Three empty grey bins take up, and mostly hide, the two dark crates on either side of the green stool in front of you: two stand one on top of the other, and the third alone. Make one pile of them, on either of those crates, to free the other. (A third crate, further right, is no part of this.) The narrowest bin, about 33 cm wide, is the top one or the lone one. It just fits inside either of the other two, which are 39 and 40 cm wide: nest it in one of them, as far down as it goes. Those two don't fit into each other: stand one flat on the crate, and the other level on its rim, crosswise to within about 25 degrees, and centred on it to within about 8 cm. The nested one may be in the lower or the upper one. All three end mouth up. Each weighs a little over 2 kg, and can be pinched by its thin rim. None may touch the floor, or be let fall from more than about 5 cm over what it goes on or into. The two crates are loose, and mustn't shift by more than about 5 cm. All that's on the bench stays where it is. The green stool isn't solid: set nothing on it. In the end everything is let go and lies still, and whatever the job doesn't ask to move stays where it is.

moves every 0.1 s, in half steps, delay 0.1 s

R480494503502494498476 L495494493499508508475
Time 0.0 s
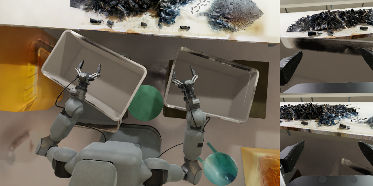C586 R546789301481525595598503519101e559804144 L415791313525529592597498475100e341802176

R461488507505490495476 L490490487498518514475
R439482512505484495482e540468511 L482484482497524523482e404388508
R425478514503480496495e553458518 L479484480496526529495e395354513
R414480519499476494500 L479478478497532537500
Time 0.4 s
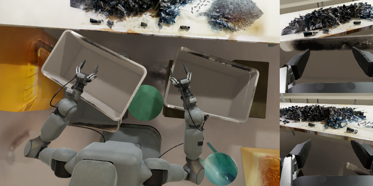C586 R538786303474523594596501527077e563801147 L414790309534535587592508461077e330788177

R402482522498474498500 L483478476497536541500
R399484527492474501500e552458574 L477480477495534543500e441314513
R397488529484474502500e555446588 L477484477493532543500e458306517
R403492528482474498500 L479488476493532543500
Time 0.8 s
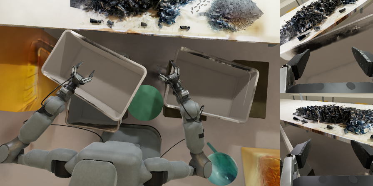C586 R518783307457527586590502544077e572794159 L411786304544549576573529439077e315756180

R403494528482474498500 L481492476493530541500
R412494525482478498500e522454598 L481494478492526535500
R418492522484480498500e538420590 L483494478492524533500
R434502520485484494500 L481494480494520531500
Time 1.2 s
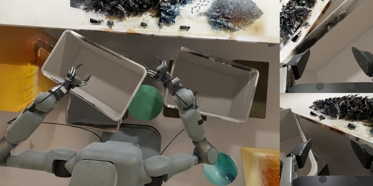C586 R498782312443538573581510558077e577786178 L408785297543565562548542423077e314734182

R440504520485484494500 L482492482495518527500
R439504516485484494500e518414576 L483496478493518527500
R442502517487484492500 L481498476494518529500e531382504
R442504517487484490500 L479498476494518529500e538376501
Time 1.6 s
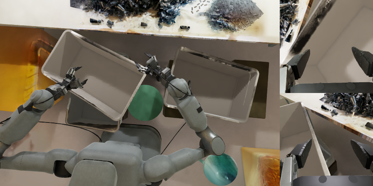C586 R484783315436548561574514566077e581769194 L405785292537576553527546415077e316717184

R439504516487486492500e492414578 L472504473492516529500
R434504518487484490500 L470504468490520532500
R426506519486480486500 L467502460488522536500e553402501
R418506518486478484500e450388597 L462498456487524542500e565394502
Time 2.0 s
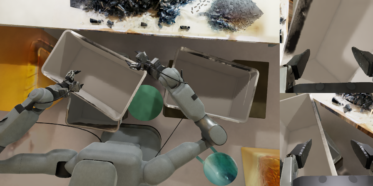C586 R469784317433557547566517573077e578753211 L400786285526587542504543410077e324697185

R420508522488480483500 L457502451485524544500
R422508524490480481500 L457504449485524544500
R424508524490480481500e407396580 L457506445484526546500
R431506525492482483500 L458506443483526544500
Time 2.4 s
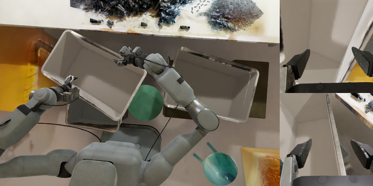C586 R450786319433568529554519582077e564733229 L391786275503595530476530408077e337679186

R437506528494484485500 L461508444483524544500
R449508527494488487500e411444546 L467508450485520538500
R459504527497492488500e420452534 L474508457486520534500
R473502526499494492500 L482508468489516526500
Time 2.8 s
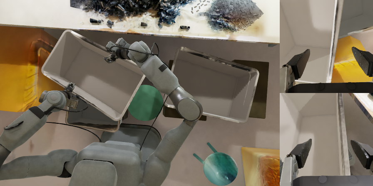C586 R437787322437576517546518587077e546720241 L383787264478595521455509411077e350668189

R476502519499496496500 L487508473490512519500
R492502513e471480508 L492504485495506511500
R499500506e486480500 L499502494
R507500505
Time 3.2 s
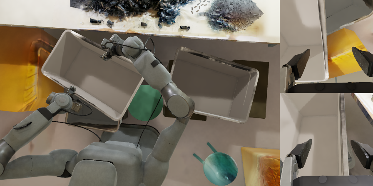C586 R432788325439578515544518588077e537716244 L381788260469593518449500414077e356665191

hold
hold
hold
R483516510 L515518492496500499500
R468532520504502499500 L529534486493500495500
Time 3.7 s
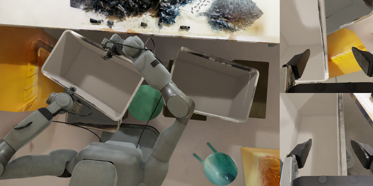C586 R432788326439578515544517588077e536716244 L381789260469593518449499414077e356665192

R470562518504502499469 L529558486493502495469
R477574513502500500469e468522516 L523572489496502497469
R491576509500500500478e473518513 L512574486496500499477
R503570506500502498494 L505568491496500501493
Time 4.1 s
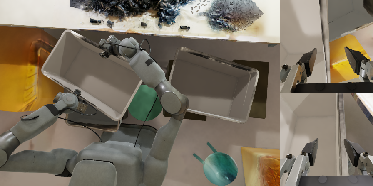C586 R426799329438577517544516588050e531720248 L386800258472595515448499414050e358667202

R506556503 L501554494
R500544498 L499542496e525502535
R500524500500500500460 L500522498500500500460e522494515
R502512502500500500460 L496506497498500500460
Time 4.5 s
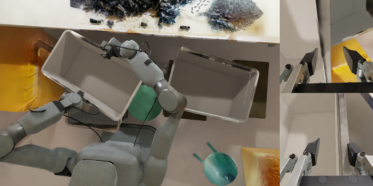C586 R426809329439577517545516588042e529724249 L387810258472595514448498415041e360669211

R502502504500500500465 L498500498500500500464
R502502502500500500484 L498500500500500500482
R502502500500500500493 L501498506502500500493
R500502500500500500493 L501498504502500500493
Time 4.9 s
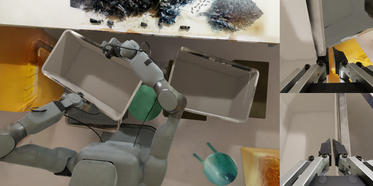C586 R427809329439577518545515588008e529724249 L387810257472595514448497415007e361669211

R500502500500500500493 L501498504502500500493
L501498504
L501498504
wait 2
R500484498 L498486500
R498468496 L496470499
R492452487498504500493 L483458494498504500494
R480436482501506504494 L468454490498506502495
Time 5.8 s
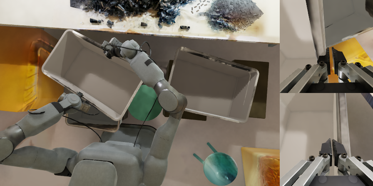C586 R428809329441579518546515587006e530723248 L387807257473595515447498415005e360667206

R473426475503512506495 L448458490500510502500e480484422
R472430469503516506495e521442477 L437464494500516502500
R476446457503520506495e521440475 L430476491498520502496
R480456452504522503495 L428486491498522500496
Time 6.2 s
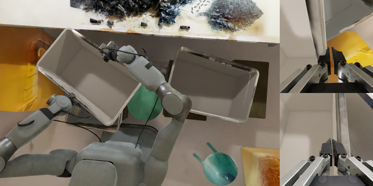C586 R426802323443579524557516581006e534717246 L377799257474595518437498422004e355665192

R483464448504522503495 L433494494498524500496
R484466452504524503495 L437498500498524500496
R488466455505524505495e516466480 L444500507500524500496
R489466457505524505495e510466483 L447500511500524500496
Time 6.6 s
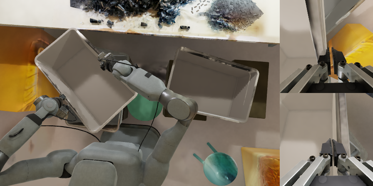C586 R426802313450579534571516568006e539712242 L365798257478595522423497436004e348668180

R492468457504524503495 L453502514500524500496
R494472456504524503495 L457502513498524502496
R495470458507524505495 L462500519500524502496
R495470458507524505495 L465500523500524502496
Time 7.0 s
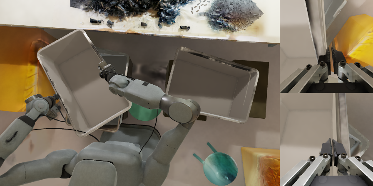C586 R428802303458579543583515553006e540709240 L357799261483595526412497453004e343672175

R497470458504524503495e504506499 L471502526500524500496
R499470460504524503495e502514504 L473502526500524500496
R497470458505526505496 L477500529500524502496
R499472460507526505495 L482498531500524502496
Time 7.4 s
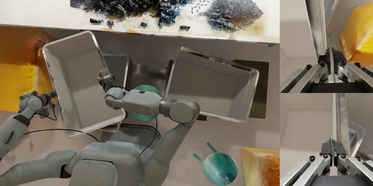C586 R431802294468580551592515535006e541710241 L353799266490595529404498471004e338677174

R501474460506524503495e491520511 L488498534500526502496
R503474459506524503495e492532515 L493498537501526504496e501500526
R505474461505524505496 L499498538501526504496e512486535
R505474463505520505496 L502496534499524504496
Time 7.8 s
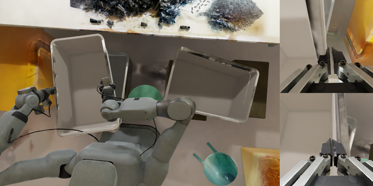C586 R435802285480579558598514516006e538714243 L353800273496595531400499490004e335681176

R497474478505512505496 L499496522501514504496
R496472486506510503495e491510507 L501496522501510504496e526476527
R498472488506512503495e489508507 L503496526501512504496e537464534
R496474486505510505496 L501494524501512504496
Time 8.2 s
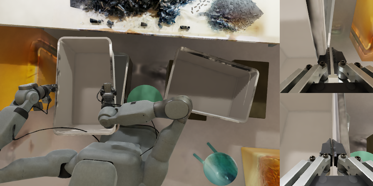C586 R439801279488579560599513503005e535715245 L356800277500595531400499503004e337679181

R491476491505504505496 L498496516501508504496
R491474495505504505496 L498496514502506504496e537468524
R494474497506504503496 L500496516502506504496e552456530
R494474497506504503495 L498496514501506504496
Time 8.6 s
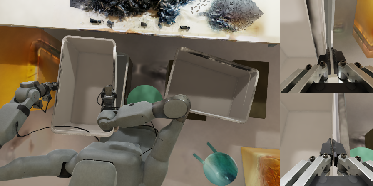C586 R441801276491579560599513497006e533716246 L358799280502595531400499509004e342675186

R494474497506504503496 L500498512501506504496
R494474497507504505496 L502496514501506504496e539474525
R492474501505502505496 L498496512e552466528
R485476506505498505496 L491496507
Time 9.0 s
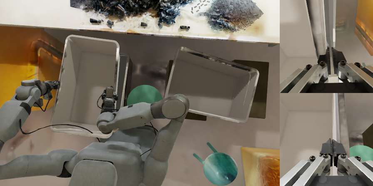C586 R443801274494579561599513493005e532715246 L360799282504595531401499514004e347670190

R483476508507498505496 L489498505
R483476510507498505496 L489498505
R483476510506498503496 L489498505
R485476510506498503496 L489496505
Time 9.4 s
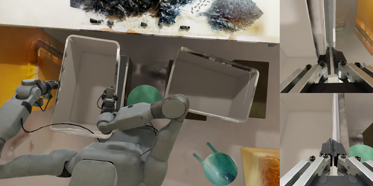C586 R443801273494579561599513492006e532715246 L360799282503595531401499515005e350668191

R487478510504498503495 L490498503
R491486505 L496498502
R491490505
R494494503
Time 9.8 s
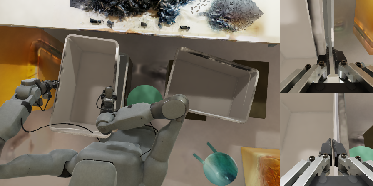C586 R442799274493578562599514493006e532714246 L359799282502595531401497514006e351668191

R494494503
R496496501
R496496501
hold
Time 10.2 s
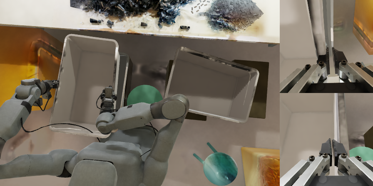C586 R442798275493578562599515493007e531714246 L358799283501595531401497514006e351668192

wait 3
R500516500 L502520502502500498494
R502532500502500498494 L502538502501502496494
R504556498 L504558499e497514541
R503572494 L503568496e502514550
R503580496 L503576496
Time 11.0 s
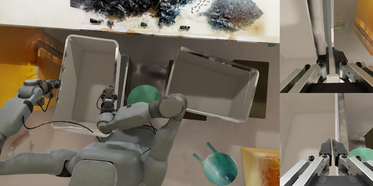C586 R441804275493577564599515493008e529716247 L358807284503594533401498515007e349671197

R505584493 L505578493
R505564495 L505558495
R505564495 L506556497
R504572498 L506564501
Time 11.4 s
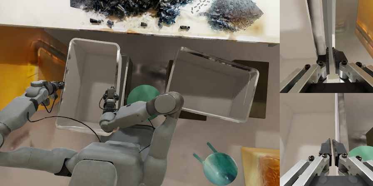C586 R441817275493577563599515493008e526724250 L358820283503595532401498514007e347676206

R505566495e495564509 L506556499
R505566493e503576506 L505558495
R505576493 L508566499
R507566491 L508556499
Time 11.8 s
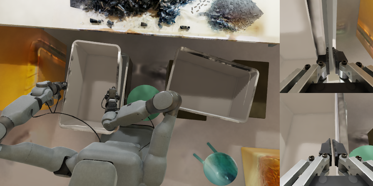C586 R441829276493577564599515493007e525735251 L358832283502595532401498514007e344683213

R507568491e504572498 L508556497
R505574493e509590493 L508564501
R507568491 L508556497
R506568487 L509558495
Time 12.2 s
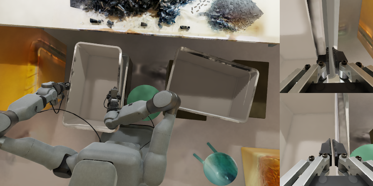C586 R441841276493577564599515493007e526748250 L357844283502595532401497514007e341692220

R505576491e508584483 L508566499
R505566491e515588478 L508556497
R507566489 L509556495
R505566489 L508558501
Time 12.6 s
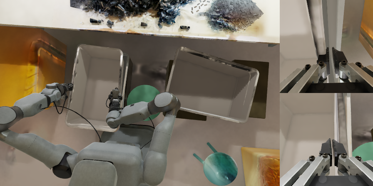C586 R441853276493577564599514494007e527761248 L358856283502595532401498514006e340701226

R505560489e511570472 L508552499
R505550489e516572468 L508542497
R505544489 L508536499
R503538490 L506530499
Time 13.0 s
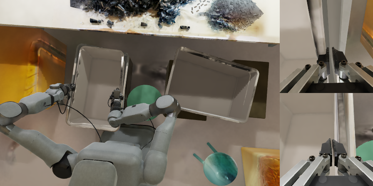C586 R441863276493577564599514493006e529772243 L358865283502595532401498514006e341708231

R503532490e507542477 L506524499
R503522490e511544474 L506514499
R504520487 L508512499
R502520488 L508512499
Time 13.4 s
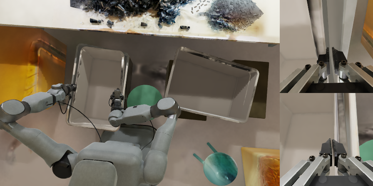C586 R441867276493577564599515494006e531778240 L358870283502595532401498514006e341712234

R503520490 L508514499
R501522490e504530481 L506514499
R501522490e505534477 L506514499
R502516488 L508510497
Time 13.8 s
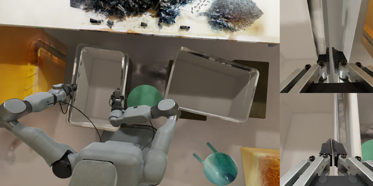C586 R441870276493577564599514494006e531781238 L358873283502595532401498514006e341714235

R502510488 L508504497
R502506488 L508500499
R502506488 L508500499
R502506488 L508500499
R502506488 L506500499
R500506488 L506500499
R501506490 L504500499
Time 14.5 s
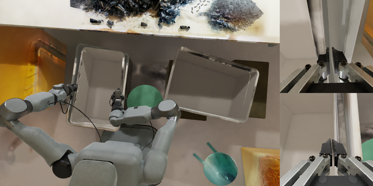C586 R442871276493577564599514493006e532783236 L358873283503595532401498514006e341715235

R499504490
R499504490
R497502492
R498502496
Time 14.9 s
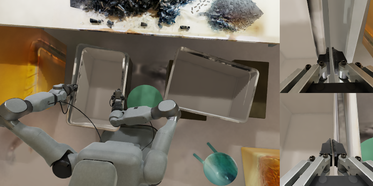C586 R442871275494577563599514493006e532784236 L358874283503595532401498515006e341715235

R498500496
R498500496
R498500496
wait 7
R498500498500500500521 L500498500500500500521
R498500498500500500521 L500498500500500500521
R500500500500500500517 L500500500500500500516
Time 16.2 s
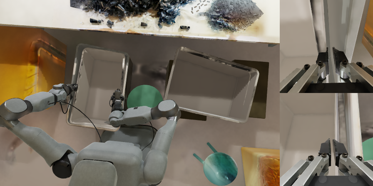C586 R440870274492577564599515494015e531784236 L359873285503594533401498514014e341715235

R500500500500500500505 L500500500500500500505
L498502498
R506504501 L493504491
R506504501 L492506485
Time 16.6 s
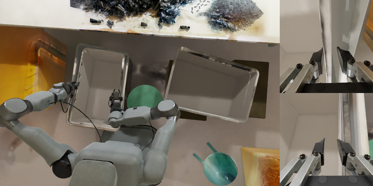C586 R438869274490576564599517495027e531784236 L360872287504593535401499515025e341715235

R506504501 L492508485
R506504501 L492508483
R506504501 L492508483
R506474501 L492480483
R504444501 L495448489
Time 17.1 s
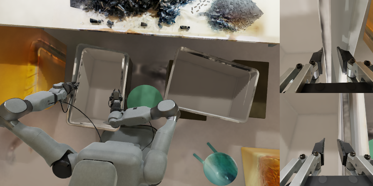C586 R438869274490577564599516495027e531783237 L360871286504594534401499515025e341714234

R502414502502498500540 L498418502502498500540
R504404501502496502540e531468506 L500406502502498498540
R522424497507476505540e581460484 L512434498507490489540
R537450493513458508521 L524466499512480480522
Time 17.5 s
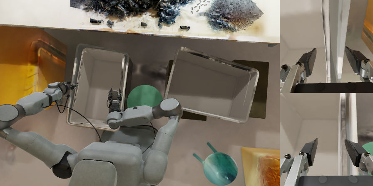C586 R438853274486575565598518500061e537776238 L360856286505593536401501513059e339704227

R570472479516454498509 L527484489511476474511
R576474466515452492500 L525480493513476472500
R589478456514454484500 L518478496513474472500
R603482453516458480500e616424401 L509476495513472472500
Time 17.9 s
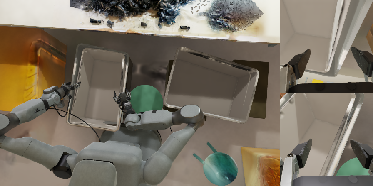C586 R450845271464568565592515536076e562762227 L365851286515588546402518498075e331705215

R610490446515460474500e608432383 L501476492514474470500
R617496441514464468500 L495478489512474470500
R617496441514468468500 L490482487511474472500
R618500443514470468500 L493482489511476474500
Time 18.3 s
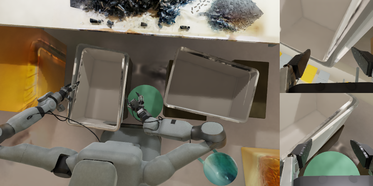C586 R471842260458567561578491563076e582747204 L366846285523578558410539483075e323709202

R610502448512476468500 L500492486507480479500
R603502453510480470500e533480329 L508496487506482481500
R589500458509482475500e516494327 L521498491504484481500
R589500467509486477500 L527500493504486483500
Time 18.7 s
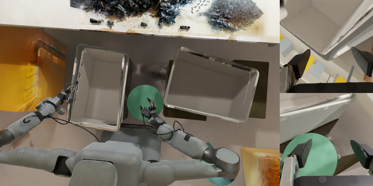C586 R492842250461570560559469575076e591739172 L367844284526571566420554473075e320712196

R587498469509486477500 L536500495504488483500
R591498468509484475500 L542502495502488484500
R608496464510480470500 L552500499504484481500
R626498460512478468500 L563500500503482479500
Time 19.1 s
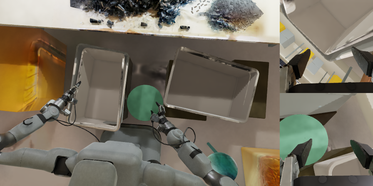C586 R509841242465572559539454580076e588738140 L374844284527566571429563468075e317720191

R646500457512476464500e449448398 L575504501501484476500
R652500457509474463500e454440427 L581502506499486476500
R658500458507472463500 L586500511499486478500
R659496464507470463500 L593496516499486478500
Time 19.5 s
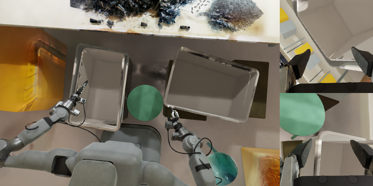C586 R535840234469575559508441580076e578730120 L388845284528562574443572461075e314742181

R663494469505470463500 L600492524497488478500
R662490473504470465500e492464499 L604494525496492480500
R665488481504470467500e506464517 L609492531496496482500
R663488483500470468500 L611494532494500485500
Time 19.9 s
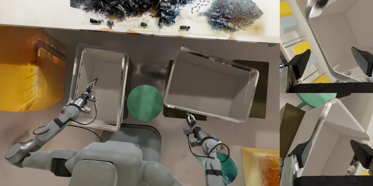C586 R564838228474579555473439574076e574724115 L407845288530560574457578454075e321773173

R654488491498472468500 L607496533495502489500
R645484500498472472500e523484541 L603498533493504491500
R616486506499480480500e524474549 L584498528493506493500
R595494500496486482500 L566496524498506496500
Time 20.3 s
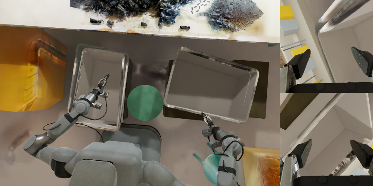C586 R592835227478584549445448565076e578722122 L427844294535561571462578451075e333793181

R595494502496482480500 L572502525496510501500
R612488512495478478500e525466571 L592504527494514501500
R631490514493476475500e529462589 L604502537496516502500
R639496513492474471500 L610508539499520504500
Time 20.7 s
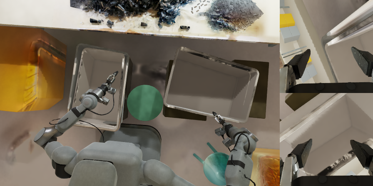C586 R611833229483588544428458556076e583718133 L443845300540563566458577452075e343801192

R644502520494476470500 L620514539501526508500
R647504528496476470500e527534569 L624522541502530512500
R645514532498480468500 L630534540508534515500
R647524532502482466500 L628544540512536519500
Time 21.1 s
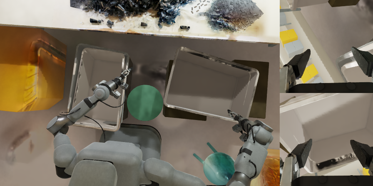C586 R638835234494593537411478540076e589722148 L468847307549565558445575463075e359807209

R631538530508484469500 L621562531515538520500e579488583
R620546525510488470500 L613566530521540520500e576482577
R598550512509492475500 L589572521519534520500
R580546510511496478500 L574568515516528516500
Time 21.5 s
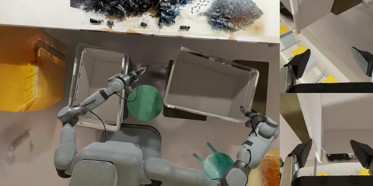C586 R662844241510590542404497528076e592736158 L493858314556564553429570490075e374805225

R562540498510498483500 L556556511514522512500
R547536492506498487500 L539548507509518511500
R529520490503500494500 L519528504505510505500
R513506490 L504512501
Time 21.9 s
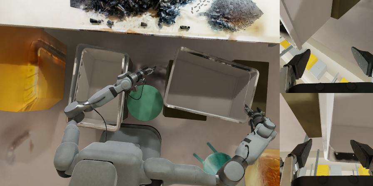C586 R673851243518585549403506525076e592744162 L503867316559564550424565507075e384804230

R507496493 L500504500
R505498493
R505498493
R505498493
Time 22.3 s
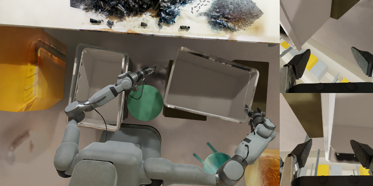C586 R673852243518585549404506526076e592745162 L504868316559564550424564508075e384804231

R503498496
hold
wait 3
R501522506504498498500
R501544510510496497500
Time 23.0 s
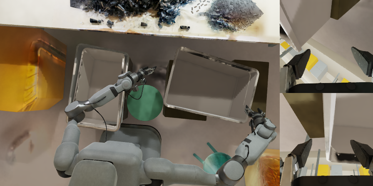C586 R674852243519585550404506526076e592746163 L504868316559564550424564508075e385804231

R499570504506498499471
R502576498502500500471
R504568498502500500479
R503560496500500500494
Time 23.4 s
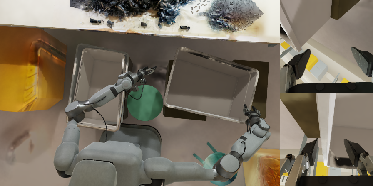C586 R674865244518582554403506524051e591755167 L504868316559564550424564508075e385804231

R505544495
R506532499
R506516499500502500460
R502506500500502500460
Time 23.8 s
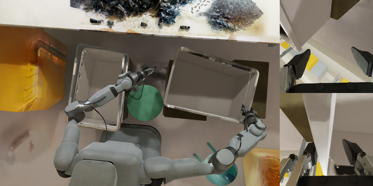C586 R674873244518582554403506524042e588763172 L504868316559564550424564508075e385804231

R502498502500500498464
R500500502500500500483
R502500500500500500491
R502500500500500498491
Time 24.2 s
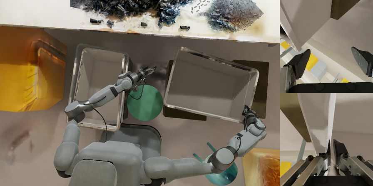C586 R674874244518582554403505524010e588764172 L504868316559564550424564508075e385804231

R502500500500500498491
hold
hold
hold
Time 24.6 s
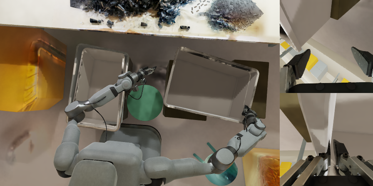C586 R674874244518582554403506524010e588763171 L504868316559564550424564508075e385804231

hold
R498488502500500498491
R495476505499500496491
R485456510499500494490
R482442514499498490490
R475426525498496486490
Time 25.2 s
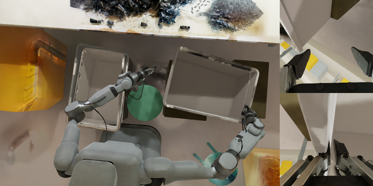C586 R672869244522582553404510524011e590755167 L504868316559564550424564508075e385804231

R472416534498494486490
R468408546498492484490
R465404555500492482490
R457400562500490482490
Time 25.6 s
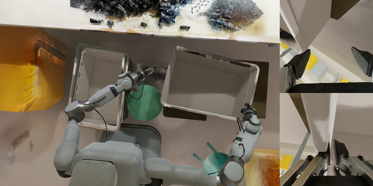C586 R667855249530581550405522520011e592740160 L504868316559564550424564508075e385804231

R454402564500488484490
R448404563502488484490
R443406562504490483490
R436406554504490481490
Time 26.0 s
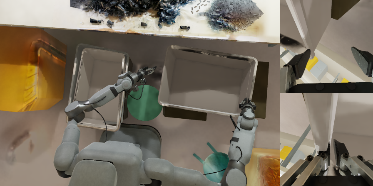C586 R660838258537579550407535514011e591731155 L504868316559564550424564508075e385804231

R432406551502490482490
R425408542502492482490
R420412534504496481490e488450485
R415418527502496482490e489452489
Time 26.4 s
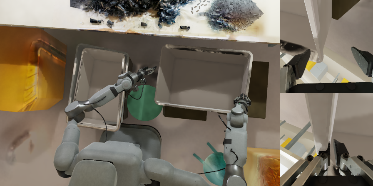C586 R648823263546574550412547510011e590724151 L504868316559564550424564508075e385804231

R412424525500494482490
R420436520502496486490
R426444519502496488490
R454466516501496494490
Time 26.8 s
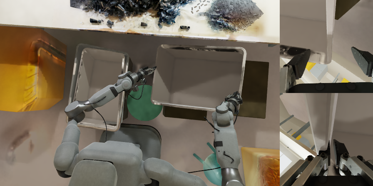C586 R634810266554568550419558510011e588718150 L504868316559564550424564508075e385804231

R475482513e497484506
R491492507e497484506
R493492507
R493492507
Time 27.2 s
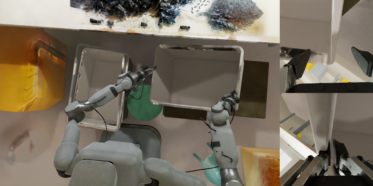C586 R630808267555567550420559509010e588716150 L504868316559564550424564508075e385804231

R493492507
R495494507
R495494505
R497496504
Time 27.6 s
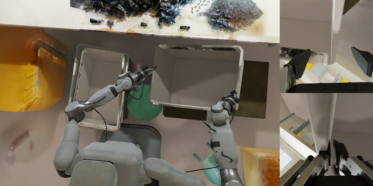C586 R630808267554567550420559509010e588716150 L504868316559564550424564508075e385804231

R500496502
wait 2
L511514511
L525528521502500500500
L533542518502502500470
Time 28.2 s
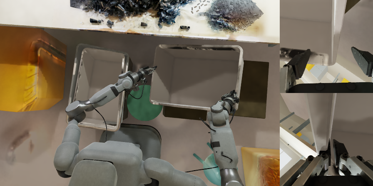C586 R629807267554567551419559508010e588716150 L506870317559563550424564508075e387804231

L530554514502500500470
L525554507500498502478
L522550501498500502493e538492511
L518538500e528490513
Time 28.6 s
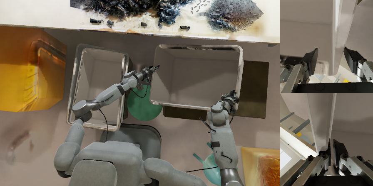C586 R629807267554567551419559508010e588716150 L513879319560563550424565509047e396804232

L508530503
L504516501500498500460
L502506500500498500460
L500502500500500500464
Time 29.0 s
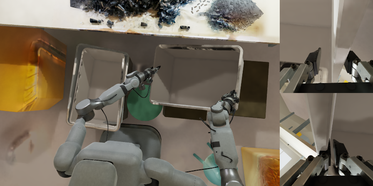C586 R629807267554567551419559508010e588716150 L514884320559563550424564509026e400803233

L506498497502500498482
L514490496501502496494
L514490496501502496494
L512492497499502496494
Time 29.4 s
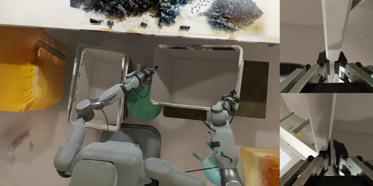C586 R629807267554567551419559508010e588716150 L513885320558564551423563509006e400804233

L512492497
L510492497
L510492497
L508492499
L508492499
L508494499
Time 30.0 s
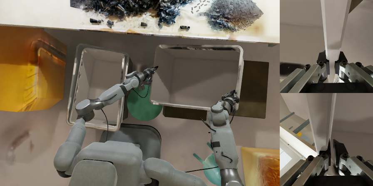C586 R629807267554567551420559509010e588716150 L513885320558564550423564509007e400804233

L506494499
L506494501
L506494501
L506494501
L504494501
L504494501
L504496501
L504496501
L504496501
L502496500
R496502501 L502496500
L502496502
L502496502
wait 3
R497498494 L497484494502500502493
R498492488501500504491 L493472491502500504493
R500486482501500506491 L490458485501500506493
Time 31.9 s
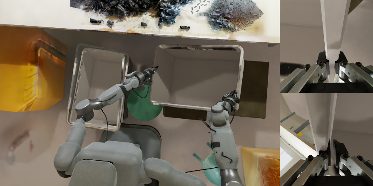C586 R630806267555567551420559509010e587714149 L513883319558564551423563509007e399803233

R499482480501500508491e479444495 L488452481501500508493
R497476480501500510491e473434495 L486438482501500508493
R498470482501498508491 L482432482501502508494e458474521
R495482491 L487454490e471476522
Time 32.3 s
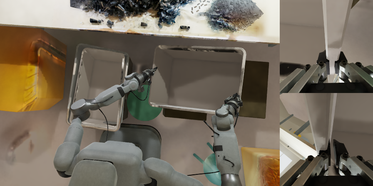C586 R631802262551569551417555510010e583704147 L511873315555567551420559509007e393802234

R493484491501500506491 L485454490503502506493
R490480483501500510491e473452495 L480448482501500510493
R492478483501500508491e471448498 L482446484501502508493
R490476487501498506491 L481440490503502506494
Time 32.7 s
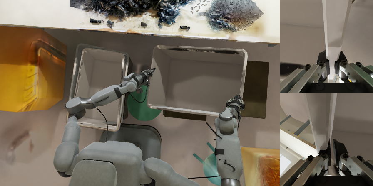C586 R631797259549571551415551511010e579697145 L508863313552569551417556510007e387798238

R482476488501498510491 L470438490503500508493
R482476488501500510491 L475442491503500508493e472470520
R481476490501500508491e473464493 L473440491503500506493e472468520
R476476489501498510491e469460494 L466438490501500508493
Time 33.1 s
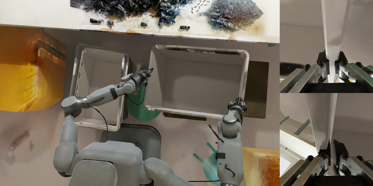C586 R629792256546573551413547511010e574691143 L503851310549571551415552510007e382794240

R477478491501498508491 L469444492501500508493
R473478493501498508491 L467442496503500506493
R467476494501498510491 L459438495503500508493
R469480494501498508491 L463444497503500506493
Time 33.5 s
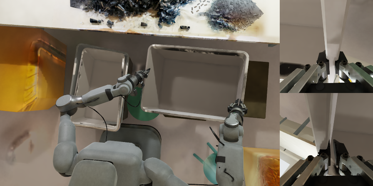C586 R626787253542575551411543511010e569685141 L497840307546573551413548511007e377789242

R466478498503498508491e471468498 L462442499503498506493
R460478499501498510491e466464500 L453442498501498508493
R462480501501496508491 L456448500503498506493
R458482503501496508491 L452448502503498506493
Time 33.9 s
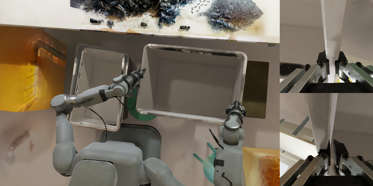C586 R621782252539576552409540511010e564680139 L490829306543575551411544511007e372784244

R452482502501498510491 L447446499503498506493
R454482506503496508491e472474500 L452450502503498506493
R453480508503496508491e468470504 L448452503503496506493e465458507
R447484509501496508491 L441454499501496506493e456450506
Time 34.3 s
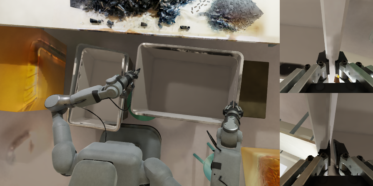C586 R614778251536577553407536511010e559676137 L482820304540576552409541510007e366779244

R447490509501496508491 L442460501503496508493
R445490509501494508491 L442462501503496506493
R439488510501494508491e469474506 L436460500501496506493
R441490513501494508491e467472512 L438462504503496506493e455452494
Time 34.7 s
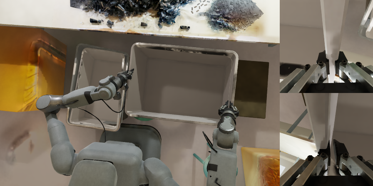C586 R606775251533578553406533510011e555673137 L471812302536577552408537509007e358772244

R440492518501494508491 L436464506503494506493e450446490
R434494516501494508490 L430466503503496506493
R437496514501494508490 L436470504503496506493
R435498514501494508490e475480511 L434472504502494504493
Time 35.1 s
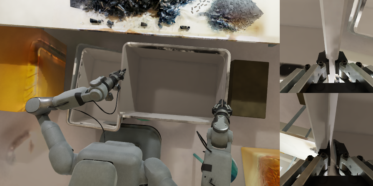C586 R597773253530579554405530508011e550669138 L460806301533578553406534508007e349763241

R430496517501494508490e472476516 L428470503501494504493e448452470
R432500519501492508490 L430474505501494504493e450446472
R432502519501492508490 L430476507502494504493
R430502521501492508491 L428480503502494504493
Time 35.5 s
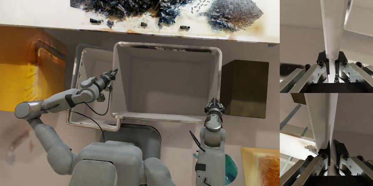C586 R587772256526579555404528505011e546666139 L448801300529579554405532505007e340756236

R432504519499492506491e480482519 L432484503501494504493
R430504519501494506491e479480523 L430482505502492504493
R424506522501492506491 L422482504502492504493e453464449
R428508521501492508491 L428484505502492502493e457464451
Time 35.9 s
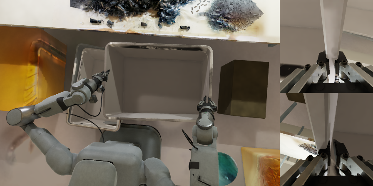C586 R576772258523580556403526503011e543664142 L435799299526579555404529503007e332752228

R430510521499492508491 L430488503500492502494
R426510521499492506491 L425490499500494502493
R428510519501492506491 L430492501500494502493
R428510521501492506491 L428490503500492502493
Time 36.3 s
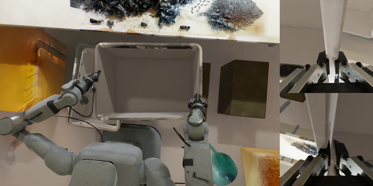C586 R564774262519580556403524499010e543663145 L422797298522580556404527500007e325747217

R424512522501492508491 L424492502500492502493
R428512521501492506491 L428494501500492502493
R426512519501492506491 L428496501500492502493
R422514520499492506491 L423500498500494502494
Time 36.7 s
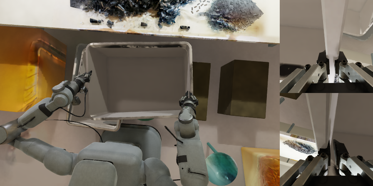C586 R553776265516581557403522496011e542661150 L409796297519580557403526496007e319744207

R426514519499492506490 L427500499500494502494
R426514519501492506491 L427500499500492500493
R422516520501492506491 L423502498500492500493
R424516518501492508490 L427502497498492502493
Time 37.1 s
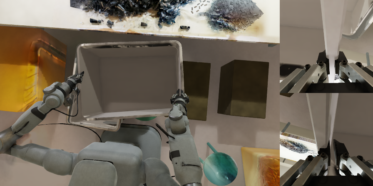C586 R541778268514581557402521494011e540659157 L396796296516580558403524494007e316741195

R423516516499494508490 L427504497498494502493
R418516518501494506490 L421504498500494500493
R422516518501492506490 L425506497500492500493
R423518514499492506490e498500545 L427510493498492502493
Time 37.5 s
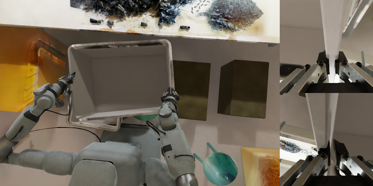C586 R529782271511581557402519491011e538658165 L383796295514580559403523492007e314739184

R419520514499492508490e498500549 L422512492496494502493
R421516514501492508490 L425508493498494500493
R419516512501494508490 L425510493498494500493
R417518513501494506490 L420512492496494501493
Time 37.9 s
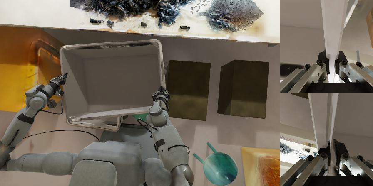C586 R517786272508582557402517489011e536657174 L370797294511580559403521490007e313736175

R421516512501494506490e500508550 L424510491496494501493
R421514510501494508490e506512550 L427508493498494502493
R414516507501496510490 L420508492498494502493
R418514506501496508490 L424508491496494501493e504472469
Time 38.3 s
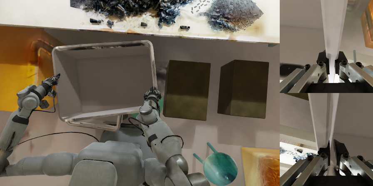C586 R505790272507582557402516488011e534658183 L358798293509580559402519489007e314734168

R418514502501496508490e497512553 L424508491496496501493e505470473
R415514501501496510490e503518558 L420504492498498502493
R418512502501496510490 L425500493
R425510497501498508490 L431500495498496502493
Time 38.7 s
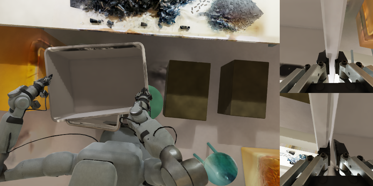C586 R493794271504582556402514488011e532660193 L345799292508581558402517490007e314730163

R433506498501500508491e502518546 L439498494
R436504500501498510490e516524544 L443494495498496502493
R446502503501498510490 L451494496
R452498504503500508490 L459496495498498502493
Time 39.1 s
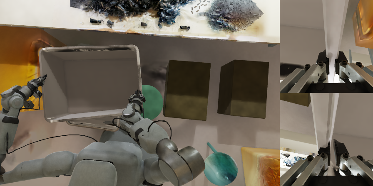C586 R484797268504583556401512489011e530662201 L337799292507581558402515490007e315726161

R458496505503500508490e509518527 L463494497
R461494507503498508490e522522529 L465492496
R462496505501498508490 L467492496500496502493
R462496505501498508490 L467492498
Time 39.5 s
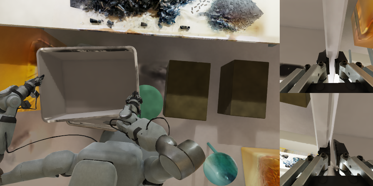C586 R480797266504583556401511490011e531665205 L333799291507582557401514492007e316722161

R463496507503500508491 L469492498e508462499
R465496507503500508491e511518527 L469492498500498502493e510454501
R467494508503498508491e521522526 L473492497
R473496509501498508491 L477494497
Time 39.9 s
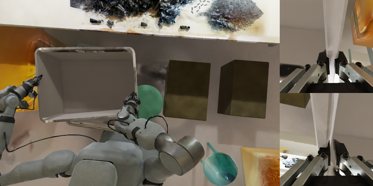C586 R478798265504583556401510491011e531666208 L331798292507582557401514493007e317718161

R475492511503496506491 L480494499
R475492513503496506491 L482492498
R475492513503496506491 L482492498
R477492513503498506491 L482492498
R477492513503498506491 L482492498
R477492513503498506491 L482492498
R477492513503498506491 L482492498
R477492513503498506491 L482492498
R477492513503498506491 L482492498
R477492513503498506491 L484492498
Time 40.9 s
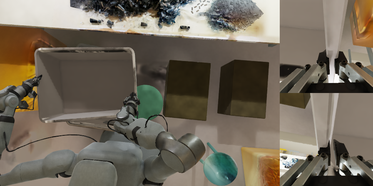C586 R477798265504583556401510491011e532668209 L331798291507582557401513493007e317717161

R477492513503498506491 L484494498
R478492515503498508491 L484494498
R480492515501498508491 L484494498
R479492513501498506491 L484494498
R477494513503496506491 L484494498
R478494515503498506491 L484494498
R478492515503498506491 L484494498
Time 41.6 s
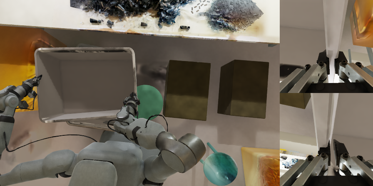C586 R477798264504583555401510491010e533668209 L331798291507582557401513493007e317717161

R480492515503498506491 L484494498
R480492515503498508491 L484494498
R480492515503498508491 L484494498
R480492515503498506491 L484494498
R479492513503498506491 L484494498
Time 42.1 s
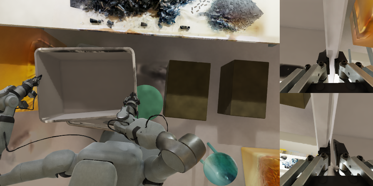C586 R477798265503583556401510491010e533668210 L330798291507582557401513493007e317717162

R479492513503498506491 L484494498
R480492515503498506491 L484494498
R480492515503498506491 L484494498
R477502509501498506491 L482498500498496500494
R476512505499498506491 L482504504496494501494
R477518507497496506491 L482512502494494501494
R477518511495496507491e520526528 L481516496492494501494e506470519
R478518515495498507491e522532531 L481518494494494501494e508458519
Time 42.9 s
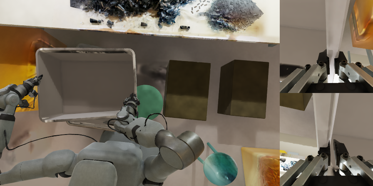C586 R477801264503584554401510490011e532669212 L330801292506584554401513491007e316718164

R478516515497498508490 L481516496496496502494
R477512513499498508490 L481514496
R480508515499498506490 L482506498498496500494e508468513
R478506515501498506491 L482506498e512460515
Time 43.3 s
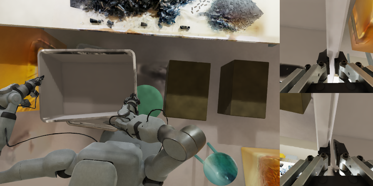C586 R477805263503586551401509490010e535674217 L330805291506585553401512491007e317714167

R478508515503498506491e511522521 L482506498
R480510515503498506491e513526525 L482506500
R479510511501498508490 L482508498e510468513
R479508507501498508490 L484506498e514460516
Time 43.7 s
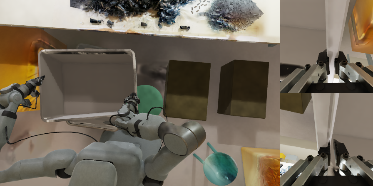C586 R476807265503586551401509490011e535676220 L330807292506585553401513491007e318710169

R481506506501498506491 L483504496
R480506504499498506491 L483504494
R480504503499496506491 L483504492
R480504503499496506491 L483504492
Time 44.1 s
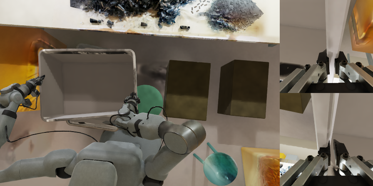C586 R476808265503585552401509490011e536677220 L330807292506585553401513491007e319707171

R480504503499496506491 L483504492
R480504503499498506491 L483504492
R480504503499498506491 L483504492
R480504503499498506491 L483504492
R480504503499498506491 L483504492
R480504503499498506491 L483504492
R480504503499498506491 L483504492
R480504503499498506491 L483504492
R480504503499498506491 L483504492
R480504503499496506521 L483504492496496502523
R480504503499496506521 L483504492496496502523
R482504502499498504516 L481506492496496502518
R494506503 L466510490497496506505
R498506502 L465508490497496506500
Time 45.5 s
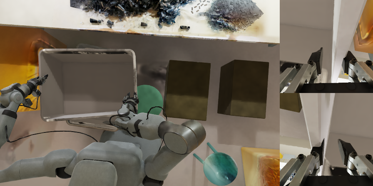C586 R474807265500585552401507488030e536677220 L333807292509584553402515492029e319706171

R500506500 L465502494499494506500
R500506500 L475500497499496504500
R499482496 L487478496
R499458494 L493456495
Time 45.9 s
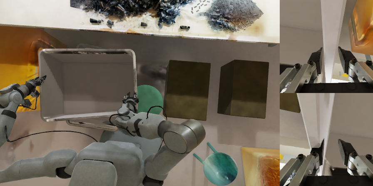C586 R474807265500586551401506489030e536677220 L329808291506585552401513489029e320704170

R499430494502500500540 L496426497502500502540e535426492
R501418492502500500540 L499414494502500502540e549408492
R501414492502500500540 L493416493501500504540
R501418494502500500540 L499426490500500502540
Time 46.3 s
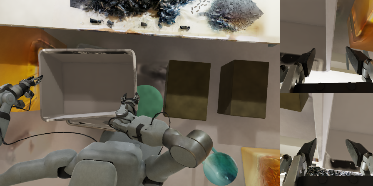C586 R473794263500586551401506489065e541672210 L328793289505585552401513489063e327692168

R500432498502500500530 L497434494502500500531e550432496
R500444500502500500517 L498442498502500500519e557426505
R502468500502500500505 L491474495499500504506
R502488502 L496494499
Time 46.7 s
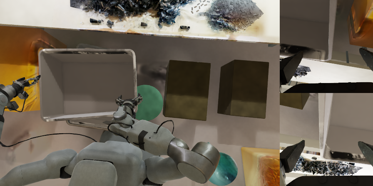C586 R473782262499586551401506489100e545670202 L329782288505585552401513489099e335681167

R504500499
R504500499
R504500498
R504500498
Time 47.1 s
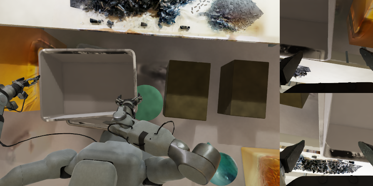C586 R473781263499586552401506489100e546669201 L328781288505585552401512490099e335680167

hold
hold
hold
hold
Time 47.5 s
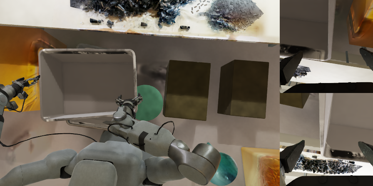C586 R473781262500586552401506489100e546669201 L328781288505585552401512490099e335680167

hold
hold
hold
hold
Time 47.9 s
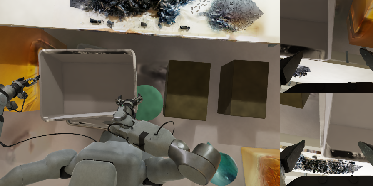C586 R473781262500586552401506489100e546669200 L328781288505585552401512490099e335680167

done
